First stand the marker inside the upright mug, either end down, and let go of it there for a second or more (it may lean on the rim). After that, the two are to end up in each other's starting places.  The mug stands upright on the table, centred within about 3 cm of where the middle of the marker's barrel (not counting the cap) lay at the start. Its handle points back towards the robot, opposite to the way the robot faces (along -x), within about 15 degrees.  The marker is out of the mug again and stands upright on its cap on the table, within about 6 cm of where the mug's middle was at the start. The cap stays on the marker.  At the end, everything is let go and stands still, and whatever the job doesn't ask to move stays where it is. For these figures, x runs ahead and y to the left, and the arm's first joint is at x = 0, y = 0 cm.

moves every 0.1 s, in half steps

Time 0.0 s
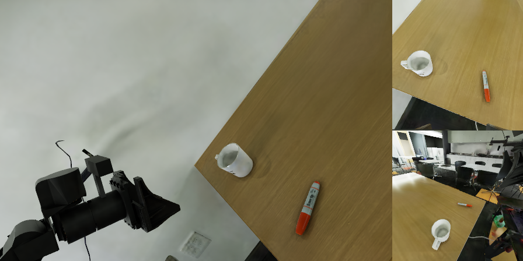C526 R403572329547567558577501436073

R518524504497500503500
R537548507493500506500
R552574507486502510500
R534574501484498511500
R530576502484496511492
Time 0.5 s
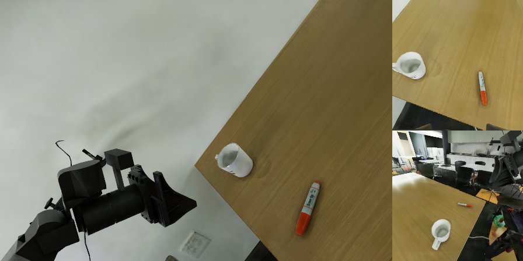C526 R411577331547568556575501434070

R536578503486496510492
R546600502481498515500
R530586496481496515500
R529578498485496512495
R536572503486496510495
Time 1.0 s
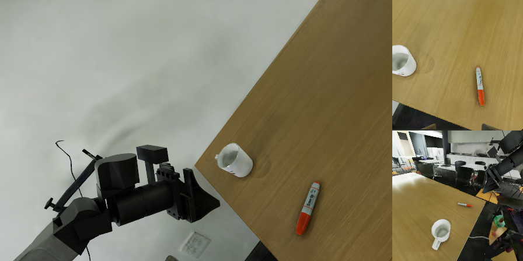C526 R419589332544574551575501434060

R547584504484496511500
R551590505483496513500
R553586504484496511500
R552576507488496509500
R549578505488496509493
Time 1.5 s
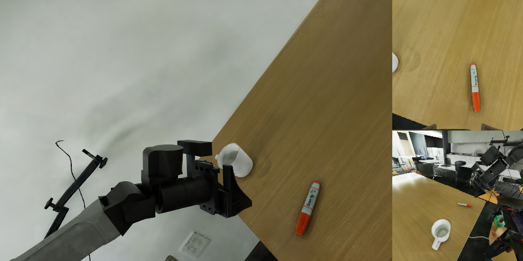C526 R428602333539581545575501434060

R549580505486498510493
R545576504486498510500
R546578502486498510500
R546576500486498510500
R541574497486498510500
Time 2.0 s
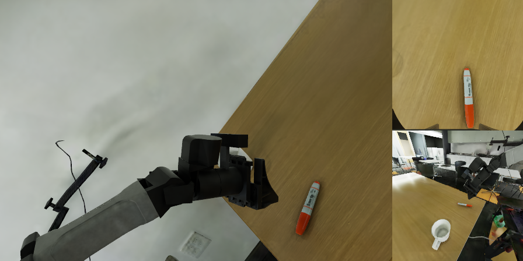C526 R440615337535585539574500433053

R523560492488496509500
R516556489488496509493
R514550490490498509493
R516552491490498509500
R511552489490498509500
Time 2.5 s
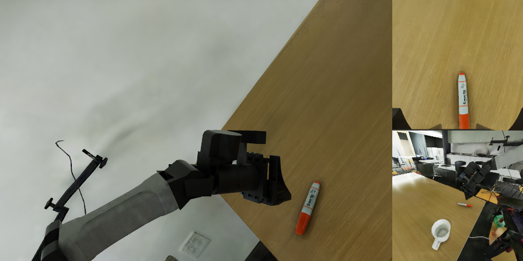C526 R445620338533587537575500433046

R507550488490498509500
R505546486490498509500
R505544486490498509500
R505544486490498509500
R505546486490498509500
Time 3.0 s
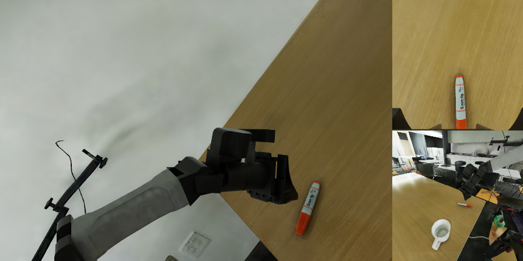C526 R447623338532588536575500434046

R500542485492498508500
R498538484491498506500
R496534485491498506500
R496534485491500506500
R494532485491500506500
R494534485492500508500
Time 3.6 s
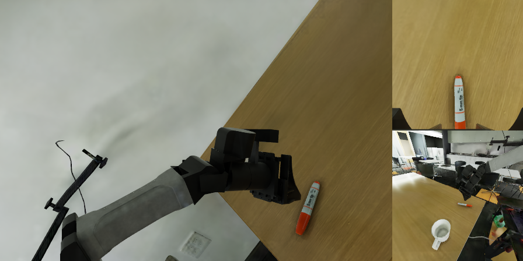C526 R447625338531589534575500434046

R494530487493498506500
R497518490
R499504496
hold
hold
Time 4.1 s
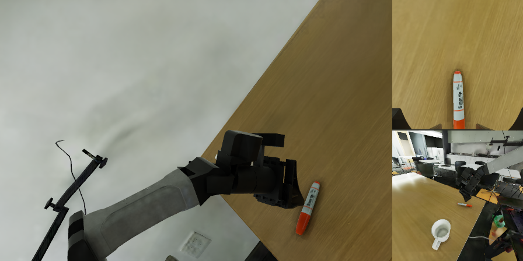C526 R447628337529590533576500435046

hold
R513518517
R528534534501498502500
R525532532
R520534534501496502500
R520528536
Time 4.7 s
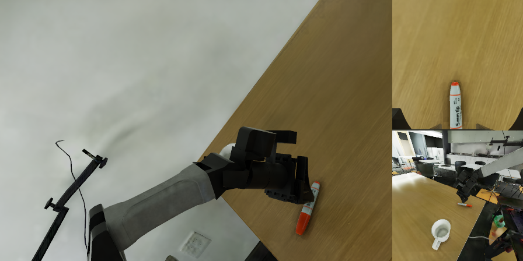C526 R452634340528590532576500435046

R525522537
R514526529
R507526525500496500500
R504524524
R502518522
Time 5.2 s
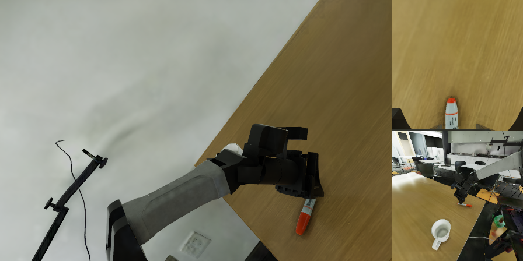C526 R456639343528590532576500435046

R502514522
R502512522
R504514524
R504516524
R504516524
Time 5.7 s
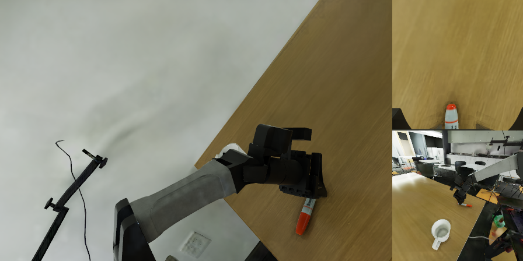C526 R457643344528591532576500435046

R501510520
R501504518
R501500518
R501500518
R501500518
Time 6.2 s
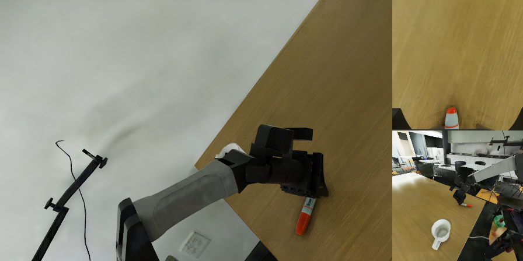C526 R457644345528590533576500435046

R498500515
R498502509
hold
hold
hold
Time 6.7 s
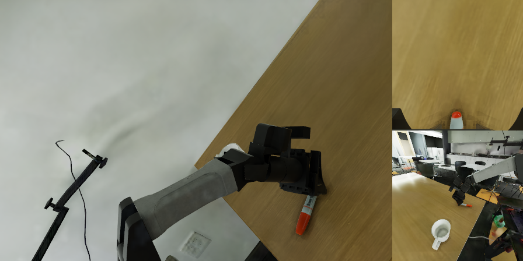C526 R457644347528590533577500436046

hold
R502498499500500500460
R501498498500500500460
R499500498500500500470
R499500498498500501486
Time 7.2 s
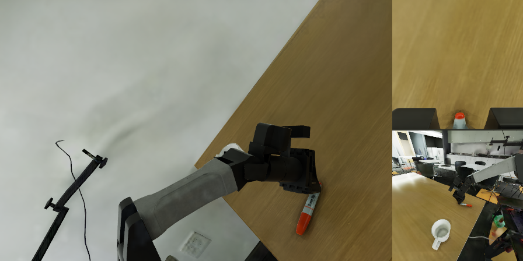C526 R457644347528590533577500436014

R499500498498500501487
R499500498498500501487
R497500497
hold
hold
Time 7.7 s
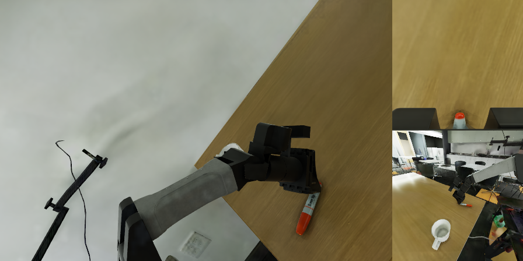C526 R457644347528590533577500436014

hold
hold
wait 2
R501460502505504495490
R501420504508508490490
R499386511512512482490
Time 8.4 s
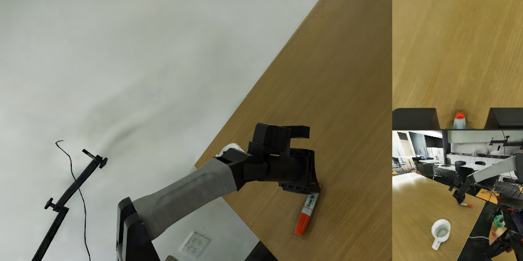C526 R456642347529590533577499436014

R499354519516516475490
R492344539521520469490
R483356550524524467490
R468380558522528467490
R456398560523530469490
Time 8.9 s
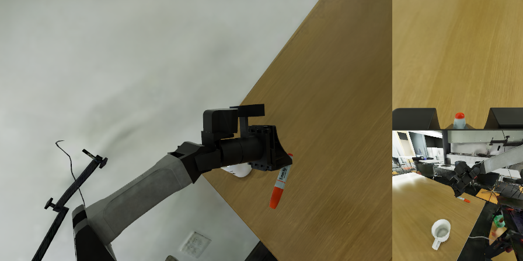C526 R454618358549577541570493429014

R454406560523532469490
R456402558524536467490
R461394556525538464490
R465390553527538464490
R464392549527538464490
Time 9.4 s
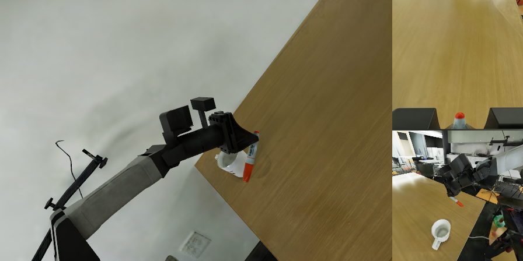C526 R445604376570557542557490419014

R465396547527538464490
R463408547528538465490
R466414549528536465490
R477426537525532470490
R477450537524530473490
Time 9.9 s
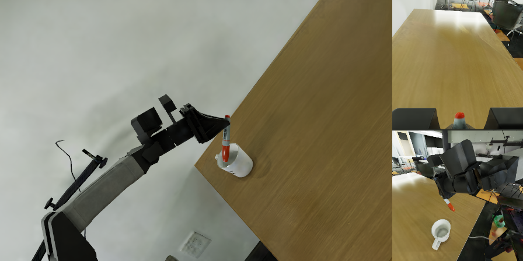C526 R435590389586534537542492410014

R477480537518528476490
R474498534515526479490
R481500520510520485490
R485492514511518487490
R490480515513516486490
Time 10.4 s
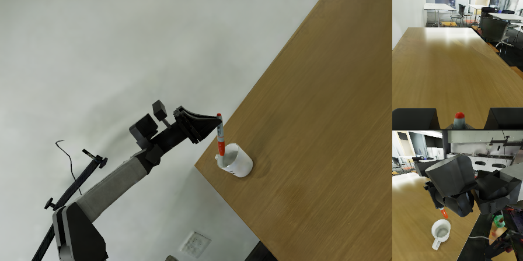C526 R430590397593522530532494406014

R490480517513516488490
R490488515509514489490
R486492516508510490490
R487494514506508492490
R489492511504508493490
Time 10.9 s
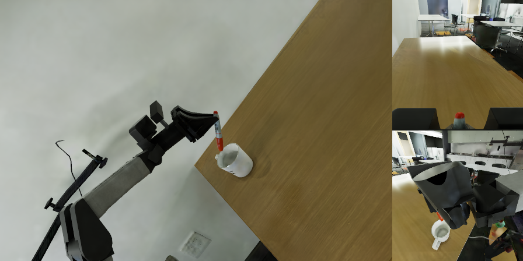C526 R428590400595515526527496404014

R491490511506508492490
R489488511506508492490
R491490506505506495490
R495492504503504497490
R498492501505504496490
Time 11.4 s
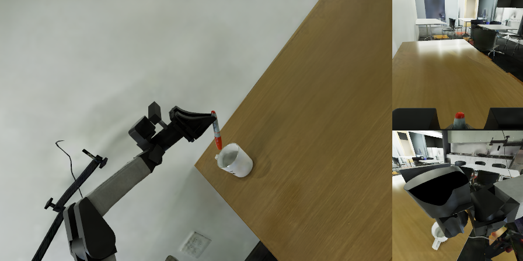C526 R426589402596512524525497403014

R501492502505504496490
R500494500
hold
R498496501
R498496501
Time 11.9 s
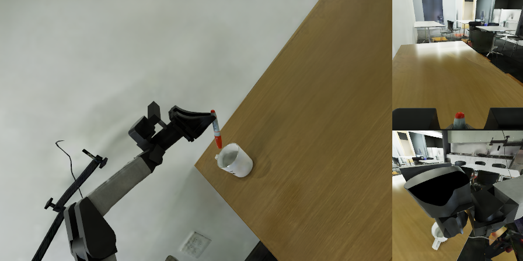C526 R426588402597510523523498403014

hold
hold
hold
hold
R490522501
R482546501
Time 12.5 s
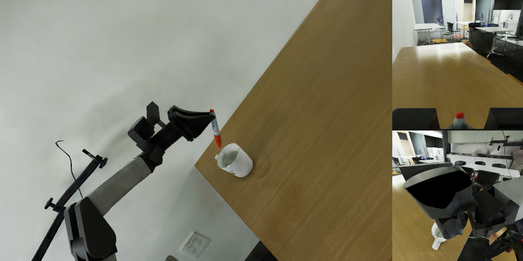C526 R426588403597509523523500403014

R477576498
R476606490490500503490
R481620484486500504490
R485614481486500504490
R491584482490502503490
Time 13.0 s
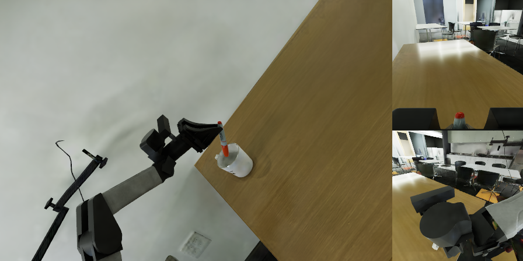C526 R422602404597508524524501403014

R491566484493502504490
R492556486495500504490
R492556486
R492552486495500504490
R492552486493500504490
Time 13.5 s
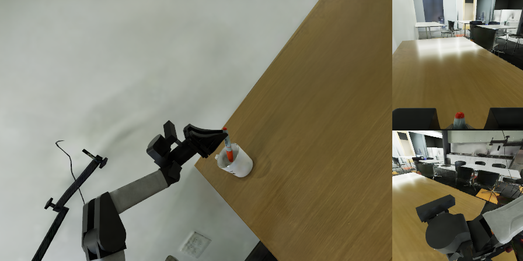C526 R421608403597509523523500403014

R492548486
R492546486
R494542485
R494544485
R494544485
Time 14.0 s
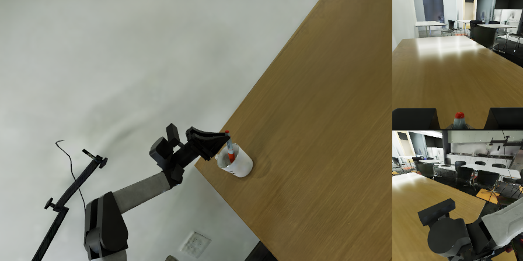C526 R421611403597509523524500403014

R494544485
R494542485
R494534487
R496530486
R496528486
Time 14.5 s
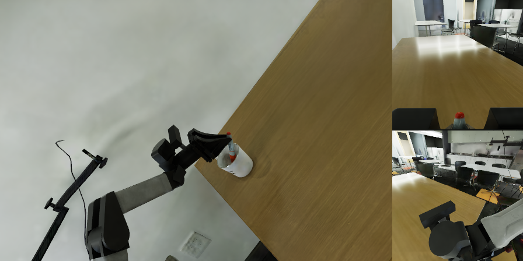C526 R420613403597509523524499403014

R496526486
R496528486
R497520490
R498512494
R499506496
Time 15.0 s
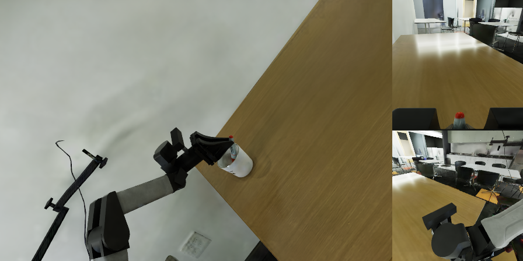C526 R420616401597510523523498403014

R499504498
hold
hold
R500498500500500500527
R500498500500500500527
R500498500500500500524
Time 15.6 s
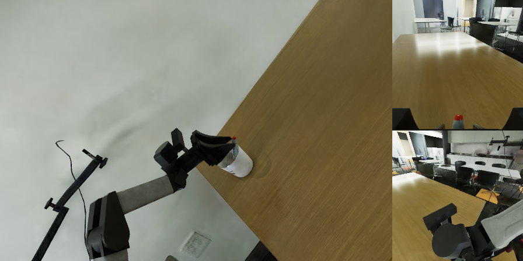C526 R420617401597511523523498403038

hold
hold
hold
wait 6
R487468497501502502500
R476438494502504506500
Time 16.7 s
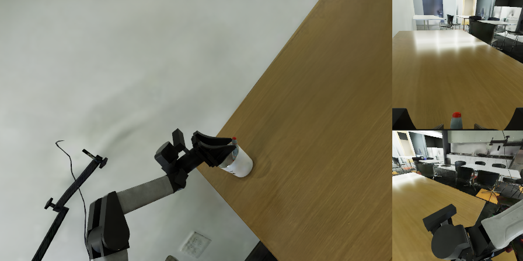C526 R419619400597514522523493403041

R467416494508504506500
R468384505522506506500
R472382505527508507500
R477396506527510509500
R480412510529510509500
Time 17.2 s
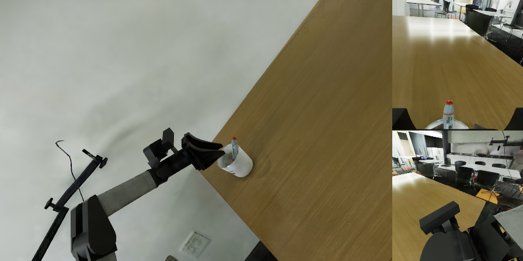C526 R412613396596523517520487403041

R478416512534508509500
R479418514534508509500
R479418516534510509500
R480418518534510511500
R478424518536510511500
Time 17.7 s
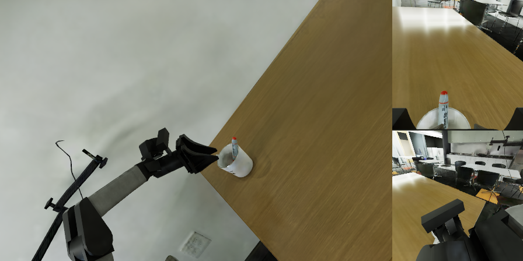C526 R407612393595530512516489402041

R476432517537510513500
R473438516533510514500
R471444516533510516500
R468454519534510520500
R461476515531510523500
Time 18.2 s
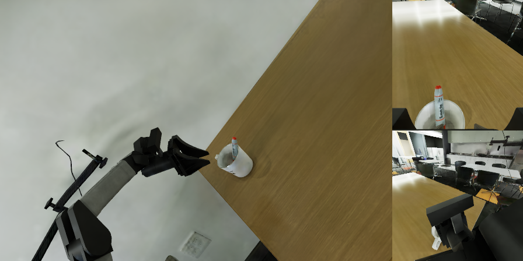C526 R401607389592538506509494401041

R456490514532512525500
R468496519528510519500
R470506521526508520500
R475516515519508518500
R474520511513506517500
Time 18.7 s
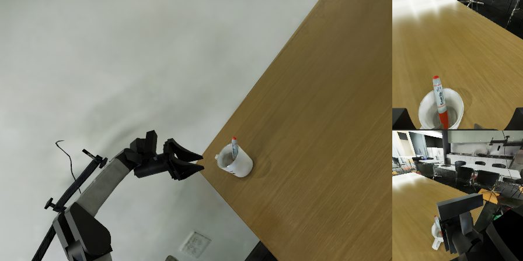C526 R396608388589546504503503400041

R475518513513504517500
R477514515512504515500
R480510512512504513500
R481510513511504511500
R480510512509504512500
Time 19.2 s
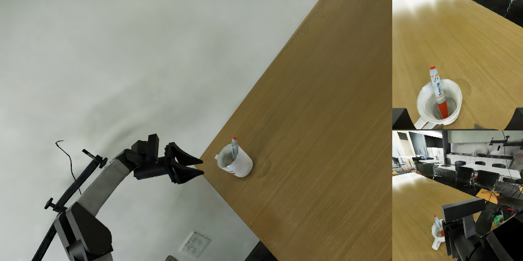C526 R392610387586551502499506400041

R482512511508502512500
R487506514509502510500
R492502515508500506500
R494500514505500505500
R493500512505500505500
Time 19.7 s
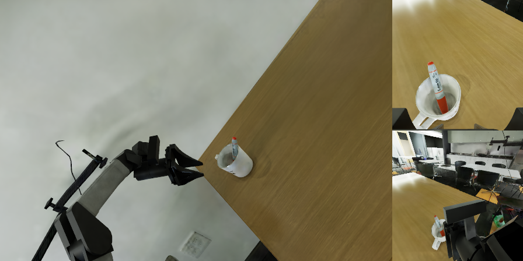C526 R391612387585553502498507400041

R494500514505500505500
R494498514505500505500
R495498512
R496498507
hold
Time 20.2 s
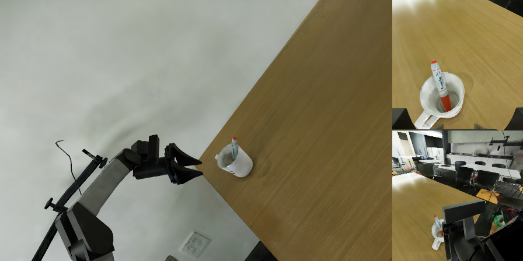C526 R390611389584555503498509400041

hold
hold
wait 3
R531500498
R562502498
R555502495
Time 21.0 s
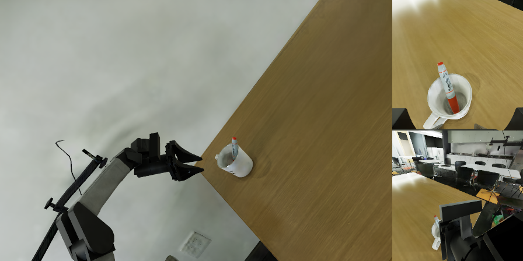C526 R393611392584555506498514401041

R572506476490500501500
R570506477490498501500
R561504479490496501500
R552504478490496501500
R544504480492496500500
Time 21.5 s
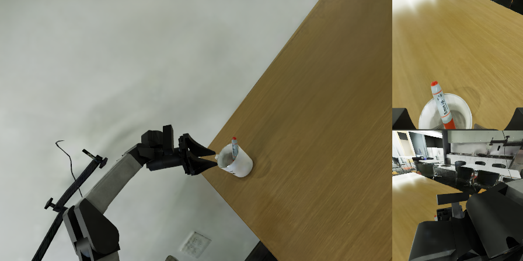C526 R404613391584555505497513401041

R536506482492496500500
R530502481492498500500
R524504483494498500500
R521510484
R518516483
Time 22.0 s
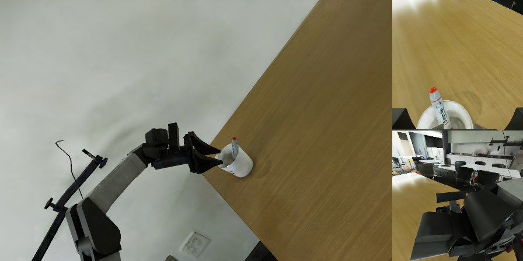C526 R408615391584555506499512401041

R519518480494500502500
R520516482
R520516482
R515516479492500500500
R511514480492500500500
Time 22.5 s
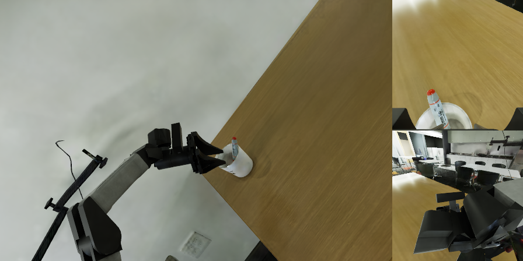C526 R410616391583555506499512401041

R511512480492500500500
R511512480494500500500
R511512480494500500500
R511512480492500500500
R510502485
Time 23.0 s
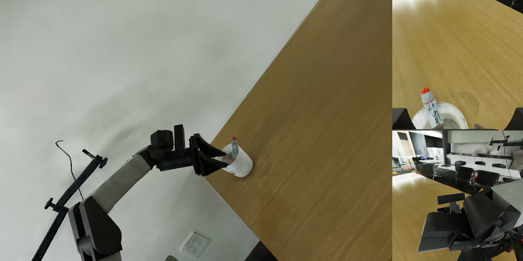C526 R410619389583555505499510400041

R509496494
R503496495
R500494500
R498492501
R499490502
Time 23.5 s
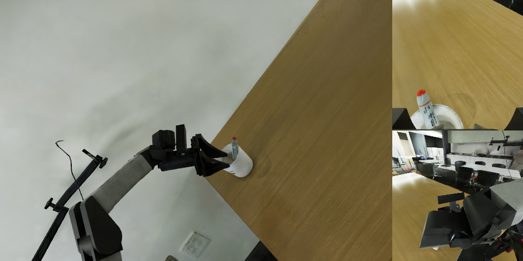C526 R411619388583555503499508400041

R499492502
R499492502
R499492502
R499492502
R499492502
R499492502
R501492502
R499492502
R499492502
R501492502
R501492502
R501494502
hold
R500512500
R500526500
R500526500
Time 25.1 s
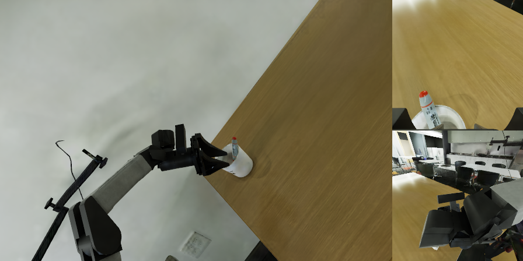C526 R411619389583555505499510400041

R498534494
R499538496
R498544494
R500538494
R500540494
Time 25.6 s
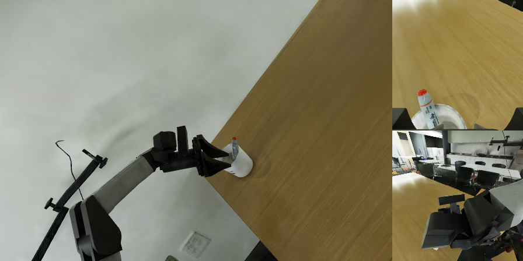C526 R411621389584555505499511401041

R498546492
R498550492494500502500
R497556490492500502500
R497554490492500502500
R497550490492500502500
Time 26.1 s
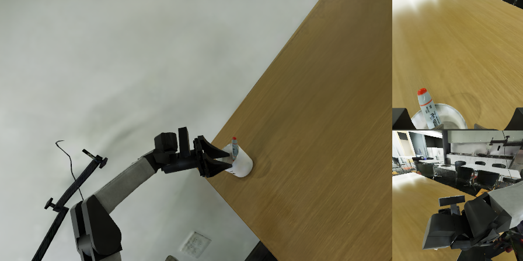C526 R412622390584554506499513401041

R497550490492500502500
R497548490490500503500
R497546490490500503500
R497546490490500503500
R497546490490500503500
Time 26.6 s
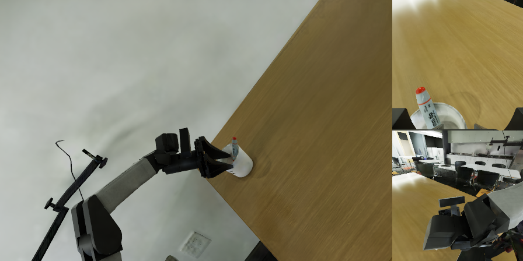C526 R412623389584554506499512401041

R497540490492500502500
R498524494
R499508498
hold
R501498502502500499460
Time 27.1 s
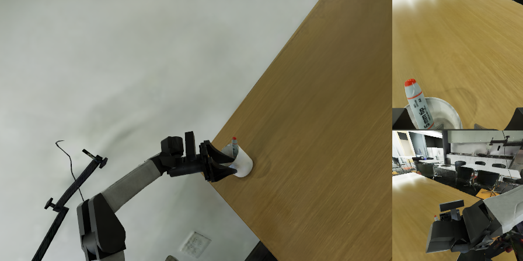C526 R411628388583555504499509400041

R500498500500500500460
R500498500500500500476
R500498500500500500493
R500498500500500500493
R500498500500500500493
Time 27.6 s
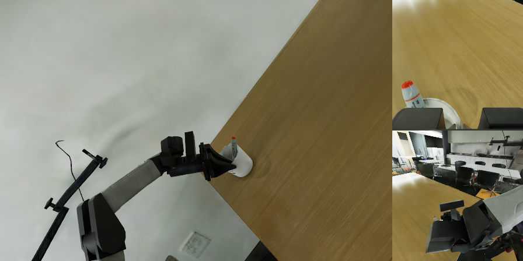C526 R411628388583555504499509400008

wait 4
R505466495503496503493
R508432492506494507493
R519414485508484508493
R532396481510478508493
R546394479511470503493
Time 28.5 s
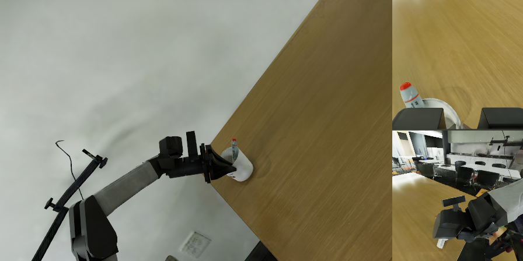C526 R413626384579561509505508400007

R554394479513466501493
R556404477512460497493
R554418471510454497493
R555430466505448496493
R556432464505442496493
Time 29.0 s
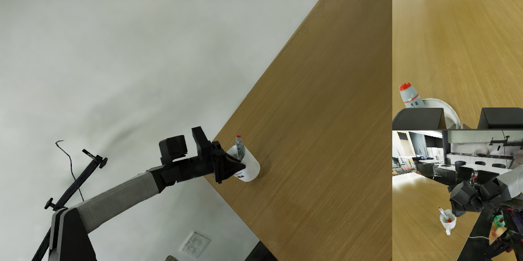C526 R424622375572563529527512405007

R558430468507440496493
R555426475509440494493
R551422482512440492493
R548422485514438492493
R546422485514438492493
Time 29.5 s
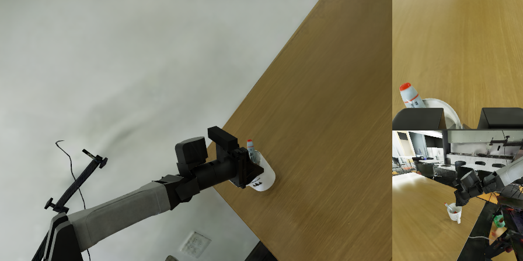C526 R436622364558567547554512417007

R546422485516438491493
R544422488518436489493
R545422490520436488493
R548422493520434488493
R558422499521432486493
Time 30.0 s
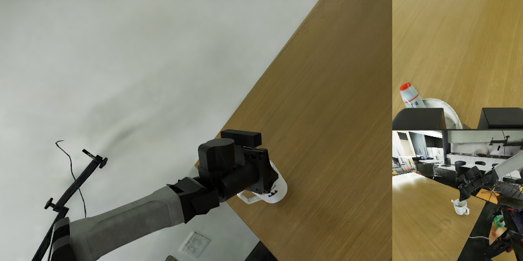C526 R445621353536568564577517438007

R562432500521432484493
R556448493519432487493
R548456493517438487493
R549454497521442484493
R548450501522446482493
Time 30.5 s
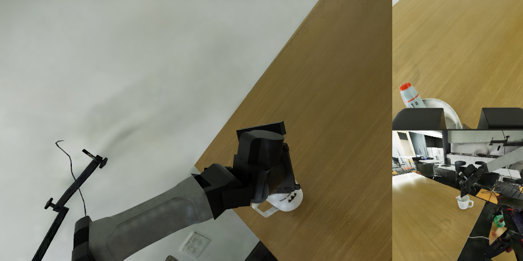C526 R453621345510567573592522467007

R548452501522450482493
R544466502522458482493
R542480503520464482493
R531494508519474485493
R524498512517482487493
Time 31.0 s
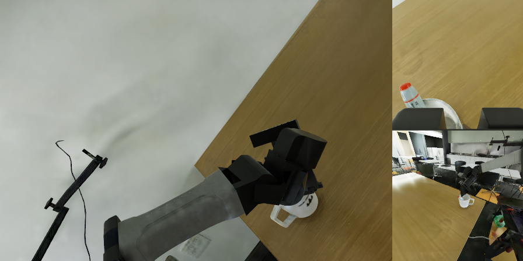C526 R458625342496565576597521488007

R519494516515488488493
R521478517515492488493
R519476516514494490493
R516484512512494492493
R513488511511496495493
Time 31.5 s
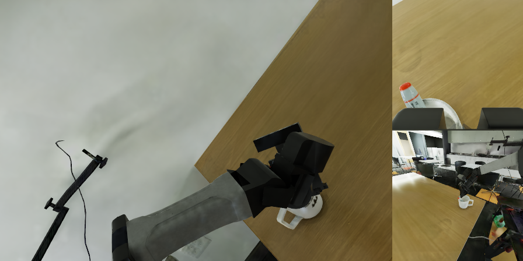C526 R459628343495563578598519492007

R513494509509496495493
R514500506509498495493
R514504506507498496493
R511508503505498496493
R507508502
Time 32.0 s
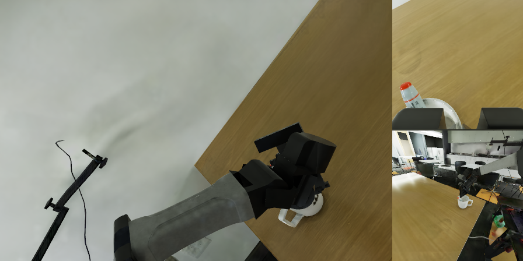C526 R460628344495561579598518493007

R507508502
R506508500
R506508500
R506508500
R506508500
R506508498
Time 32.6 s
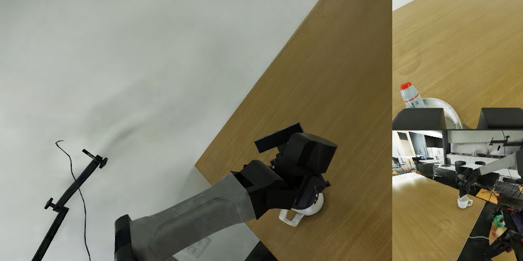C526 R460628344495560580598517494007

R504508499
R504508499
R504508499
R504506499
R502506499
R502506499
R502506499
R500502500498500501514
R498498501
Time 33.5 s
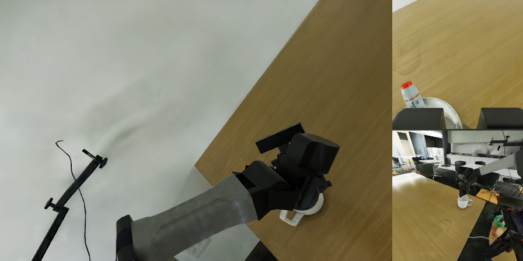C526 R460629344494559581598517494016

R498498499500500500537
R500488500500500500521
R500482500501502498511
R501480502
R500480500
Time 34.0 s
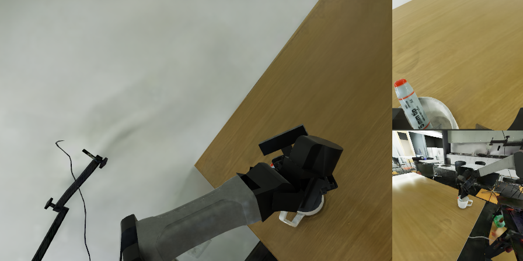C526 R461630344494559581598517495044

R495480497
R496480499
R498442499
R500404500
R509370502501500489500
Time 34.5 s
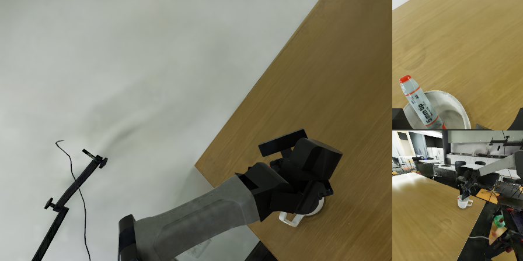C526 R457629342490561578597524493044

R526342505506498476500
R522350504507496463500
R509372504504494455500
R488416501501494458500
R473458499497494466500
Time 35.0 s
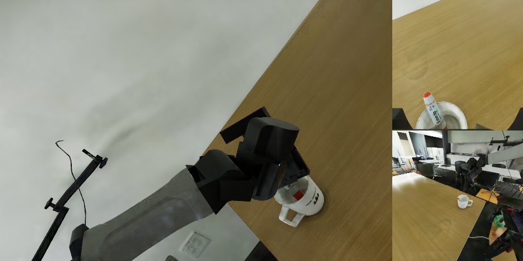C526 R459609341501560580600507494044

R460488505495494472500
R460496505496494476500
R468488505497494480500
R479480506499496482500
R486476508501496481500
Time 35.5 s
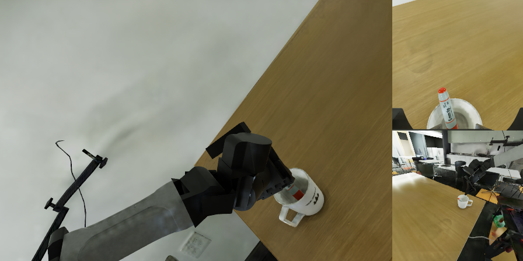C526 R450612342505563578600495497044

R486476508502496483500
R484478509500496485500
R486478508500496485500
R486478508502496485500
R490476509502496485500
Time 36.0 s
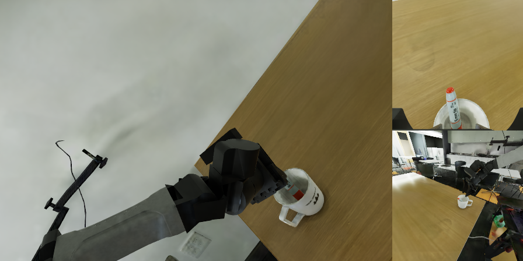C526 R447613342508563577600490498044

R494474508503498489500
R498472507503498489500
R500472506502498491500
R500472506502498493500
R502472508504498493500
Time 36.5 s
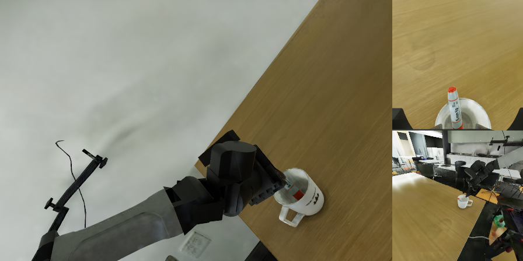C526 R446613342509564577599489498044

R500472508504498493500
R500474508502498493500
R502482506503498495500
R503494503
hold
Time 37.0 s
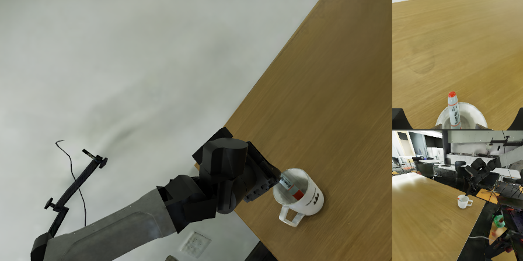C526 R446610343510562578599486499044

hold
R497512513503496497500
R491526527507494494500
R482542534506494498495
R472554533502494506495
R477548521500496508500
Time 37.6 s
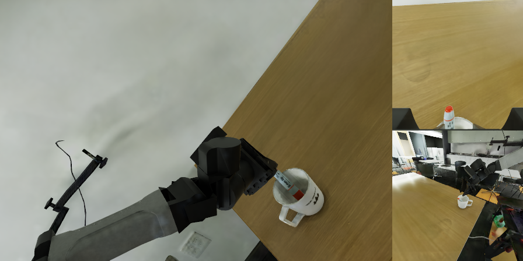C526 R447610349512557581597477501037

R483556515497500511500
R486564510495500514500
R487568512494502516500
R486564508494502516500
R489556507494502514500
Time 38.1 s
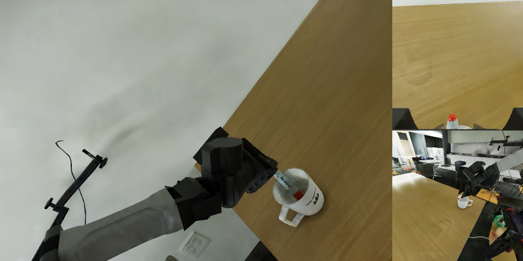C526 R446613352511556582597477503039

R492550508495502512500
R495552512495502512500
R497552513495504512500
R499548511494504510500
R500538508496504509500
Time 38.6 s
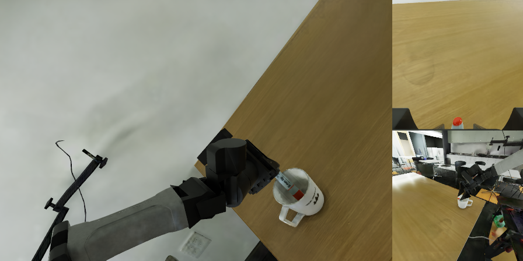C526 R445616354510557581598479503039

R502530506498504507500
R504530505498504507500
R501532504496502509500
R499532502496502509500
R499524502498502507500
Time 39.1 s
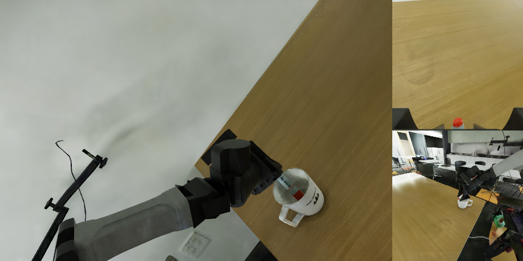C526 R445619354509558581598481502039

R501510502
hold
R503498503
hold
hold
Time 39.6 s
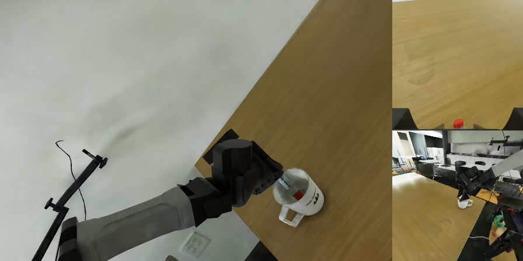C526 R445620355509558581598482502039

hold
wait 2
R500500500500500500462
R500500500500500500462
R500500500500500500477
R500500500500500500486
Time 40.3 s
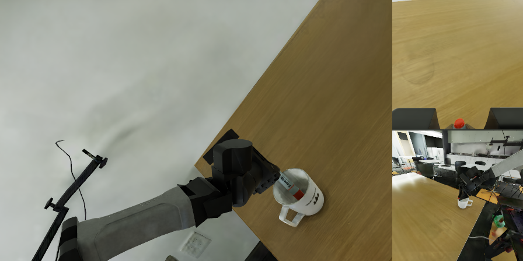C526 R445620355509558581598482502014

R500500500500500500486
R500500500500500500486
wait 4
R499472511502502499490
R499442521504504499490
R503408526508510498490
R507380525515516496490
R509352516519520495490
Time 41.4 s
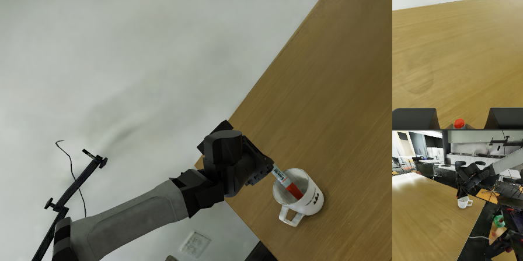C526 R445613358512557581599484497014

R514328506523522494490
R513358503519518493490
R499370504521514494490
R486386508523514500490
R463398525530510504490
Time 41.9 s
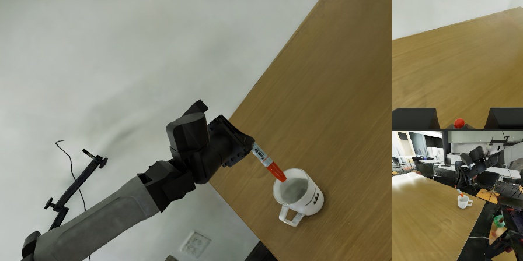C526 R447592362522546586597483485014

R446402539536504505490
R444436523527502507490
R436476524521498515490
R431496529521496517490
R424510539523494516490
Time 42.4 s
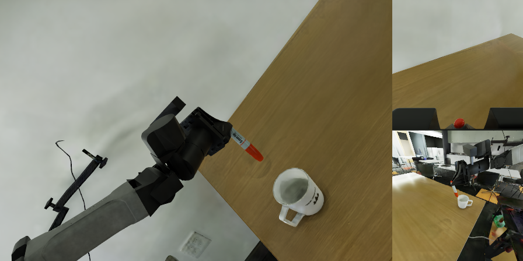C526 R439583372522528594597486481014

R416516543521492517490
R438512523512496515490
R448528521508498512490
R453542525509500510490
R456552522505500509490
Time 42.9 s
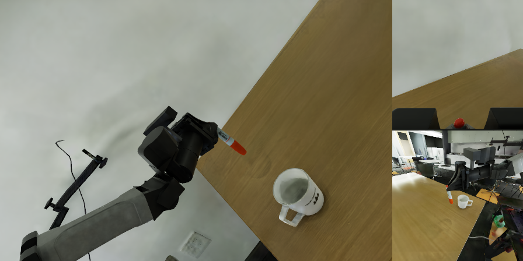C526 R428583382517515597598491485014

R451578526500500515490
R454588529499500513490
R458584528499502513490
R454586529499502513490
R454584529501502510490
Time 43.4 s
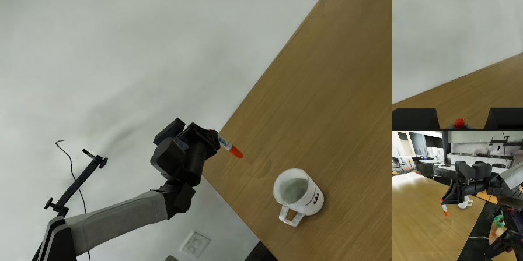C526 R419594392514510598599495486014

R456582529501502510490
R467570515497502511490
R474562509496502509490
R479550508500504506490
R479546508500504506490
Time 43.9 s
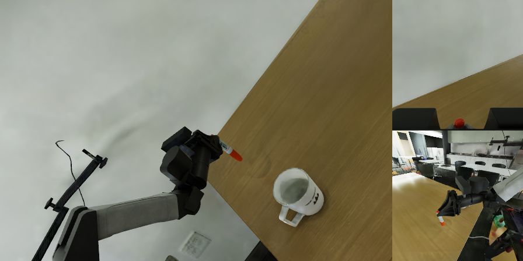C526 R413604398513508599599498487014

R477546506498502507490
R482538503
R488530501
R492524500
R490522503501500502490
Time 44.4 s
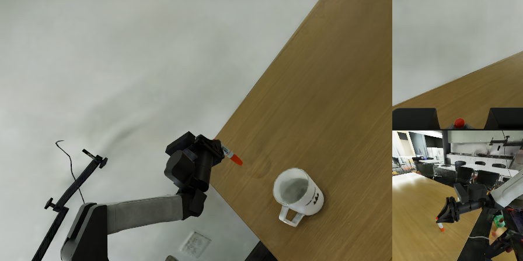C526 R410609400513508599599500487014

R491518505
R491518505
R493510504
hold
R502496499
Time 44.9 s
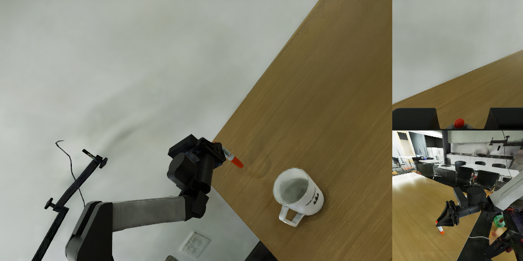C526 R408612401513509599599500487014

R502494499
R504494499
R502496499
hold
R501502498504500501490
R502508499507500502490
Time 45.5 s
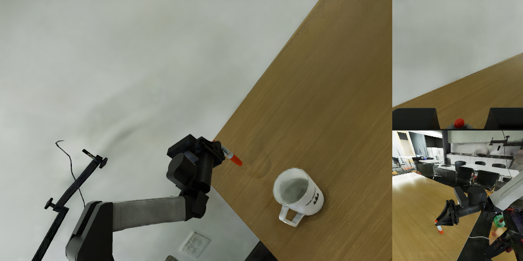C526 R408610402513505599599500487014

R499520496507500504490
R498534494504500505490
R496536493500500506490
R496534493497498505490
R498532492
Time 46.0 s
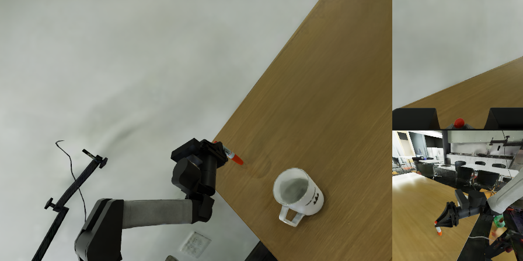C526 R408613403513501599599501487014

R498530492
R494530493
R494528493
R496528493
R496528493
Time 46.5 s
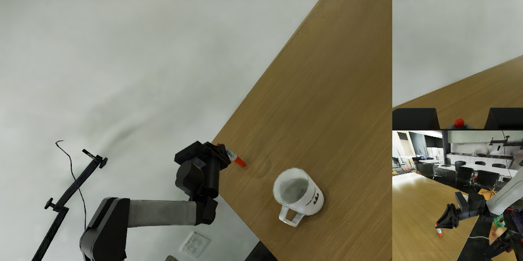C526 R408616402513500599599501487014

R494530493
R494534493495498504490
R496538493493498504490
R496544493493498504490
R500500500500500500490
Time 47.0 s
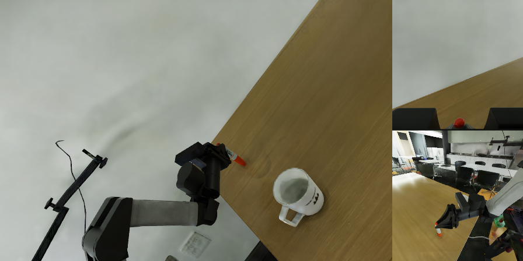C526 R408616403513498599599501487014

R500500500
hold
hold
R501502498498500501509
hold
hold
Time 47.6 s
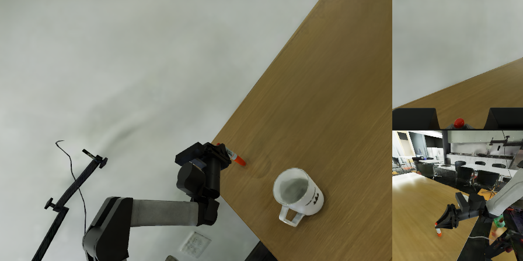C526 R408616403513498599599501487014

hold
hold
R499502498500500500514
hold
R500500500500500500496
R500500500500500500488
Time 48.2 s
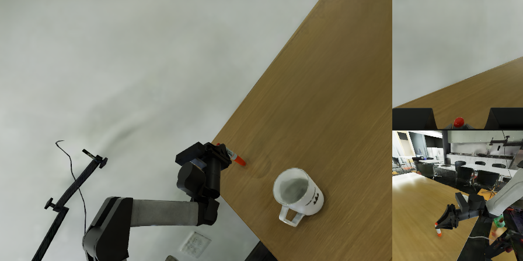C526 R408616403513499599599501487017

R500498500
hold
hold
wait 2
R500498500502500499510
R500498500502500499510
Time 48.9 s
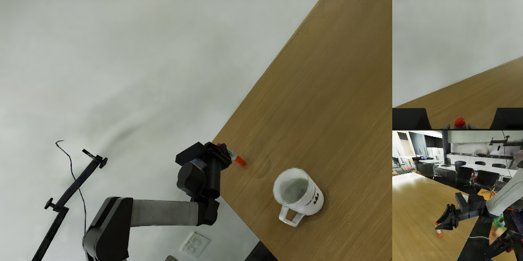C526 R408617403513499599599501487026

R500498500500500500505
hold
hold
hold
R500498500500500500517
R500498500500500500517
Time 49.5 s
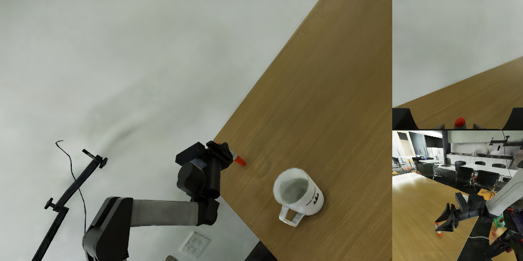C526 R408617403513499599599501487043

R500498500500500500508
hold
hold
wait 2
R497496482
R495494466
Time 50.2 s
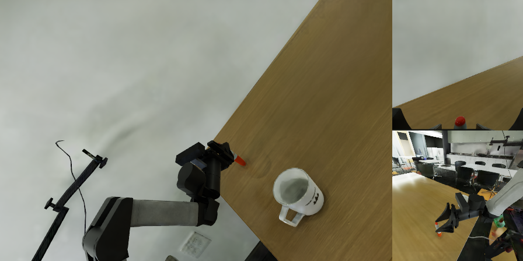C526 R408617402513500599599502487046

R493490452
R498478447
R499462444503500497506
R496454441503498497505
R493442438503498497508
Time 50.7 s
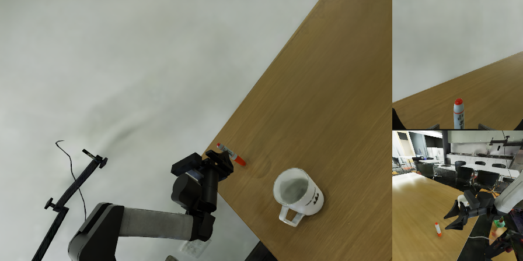C526 R407615392515501599599502485052

R492434434
R491426430503496497507
R489424428
R491452451
R491478475
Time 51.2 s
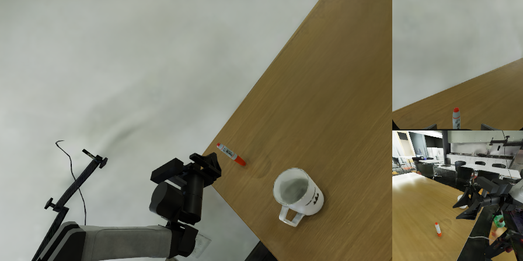C526 R406600380515497599599500485059

R491506488
R493514489
R494512491
R495510491
R498506492
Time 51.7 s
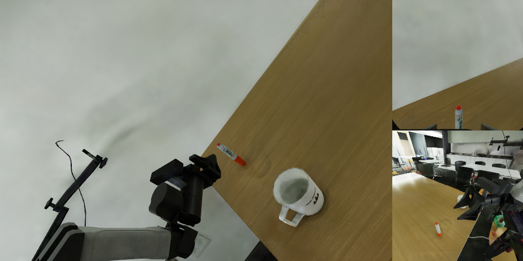C526 R405601379514498599599501486059

R498502494
hold
R500496500
R502494499
R502496499
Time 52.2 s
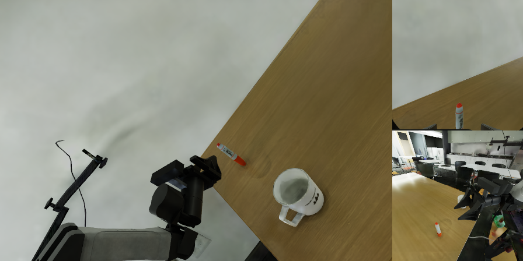C526 R405601378513499599599501487059

hold
hold
hold
hold
hold
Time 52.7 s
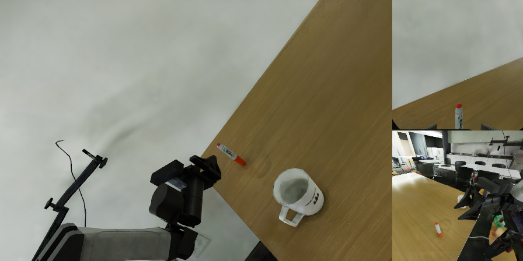C526 R405601378513499599599501487059

hold
hold
hold
hold
hold
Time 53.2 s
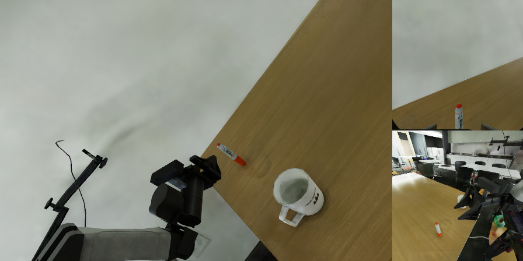C526 R405601378513499599599501487059

hold
hold
hold
hold
hold
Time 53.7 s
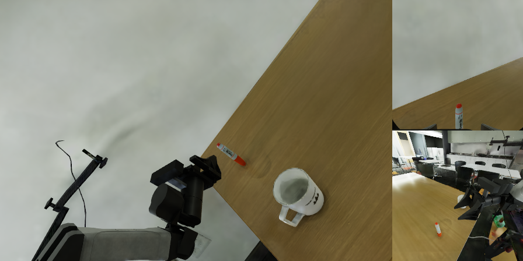C526 R405601378513499599599501487059

done
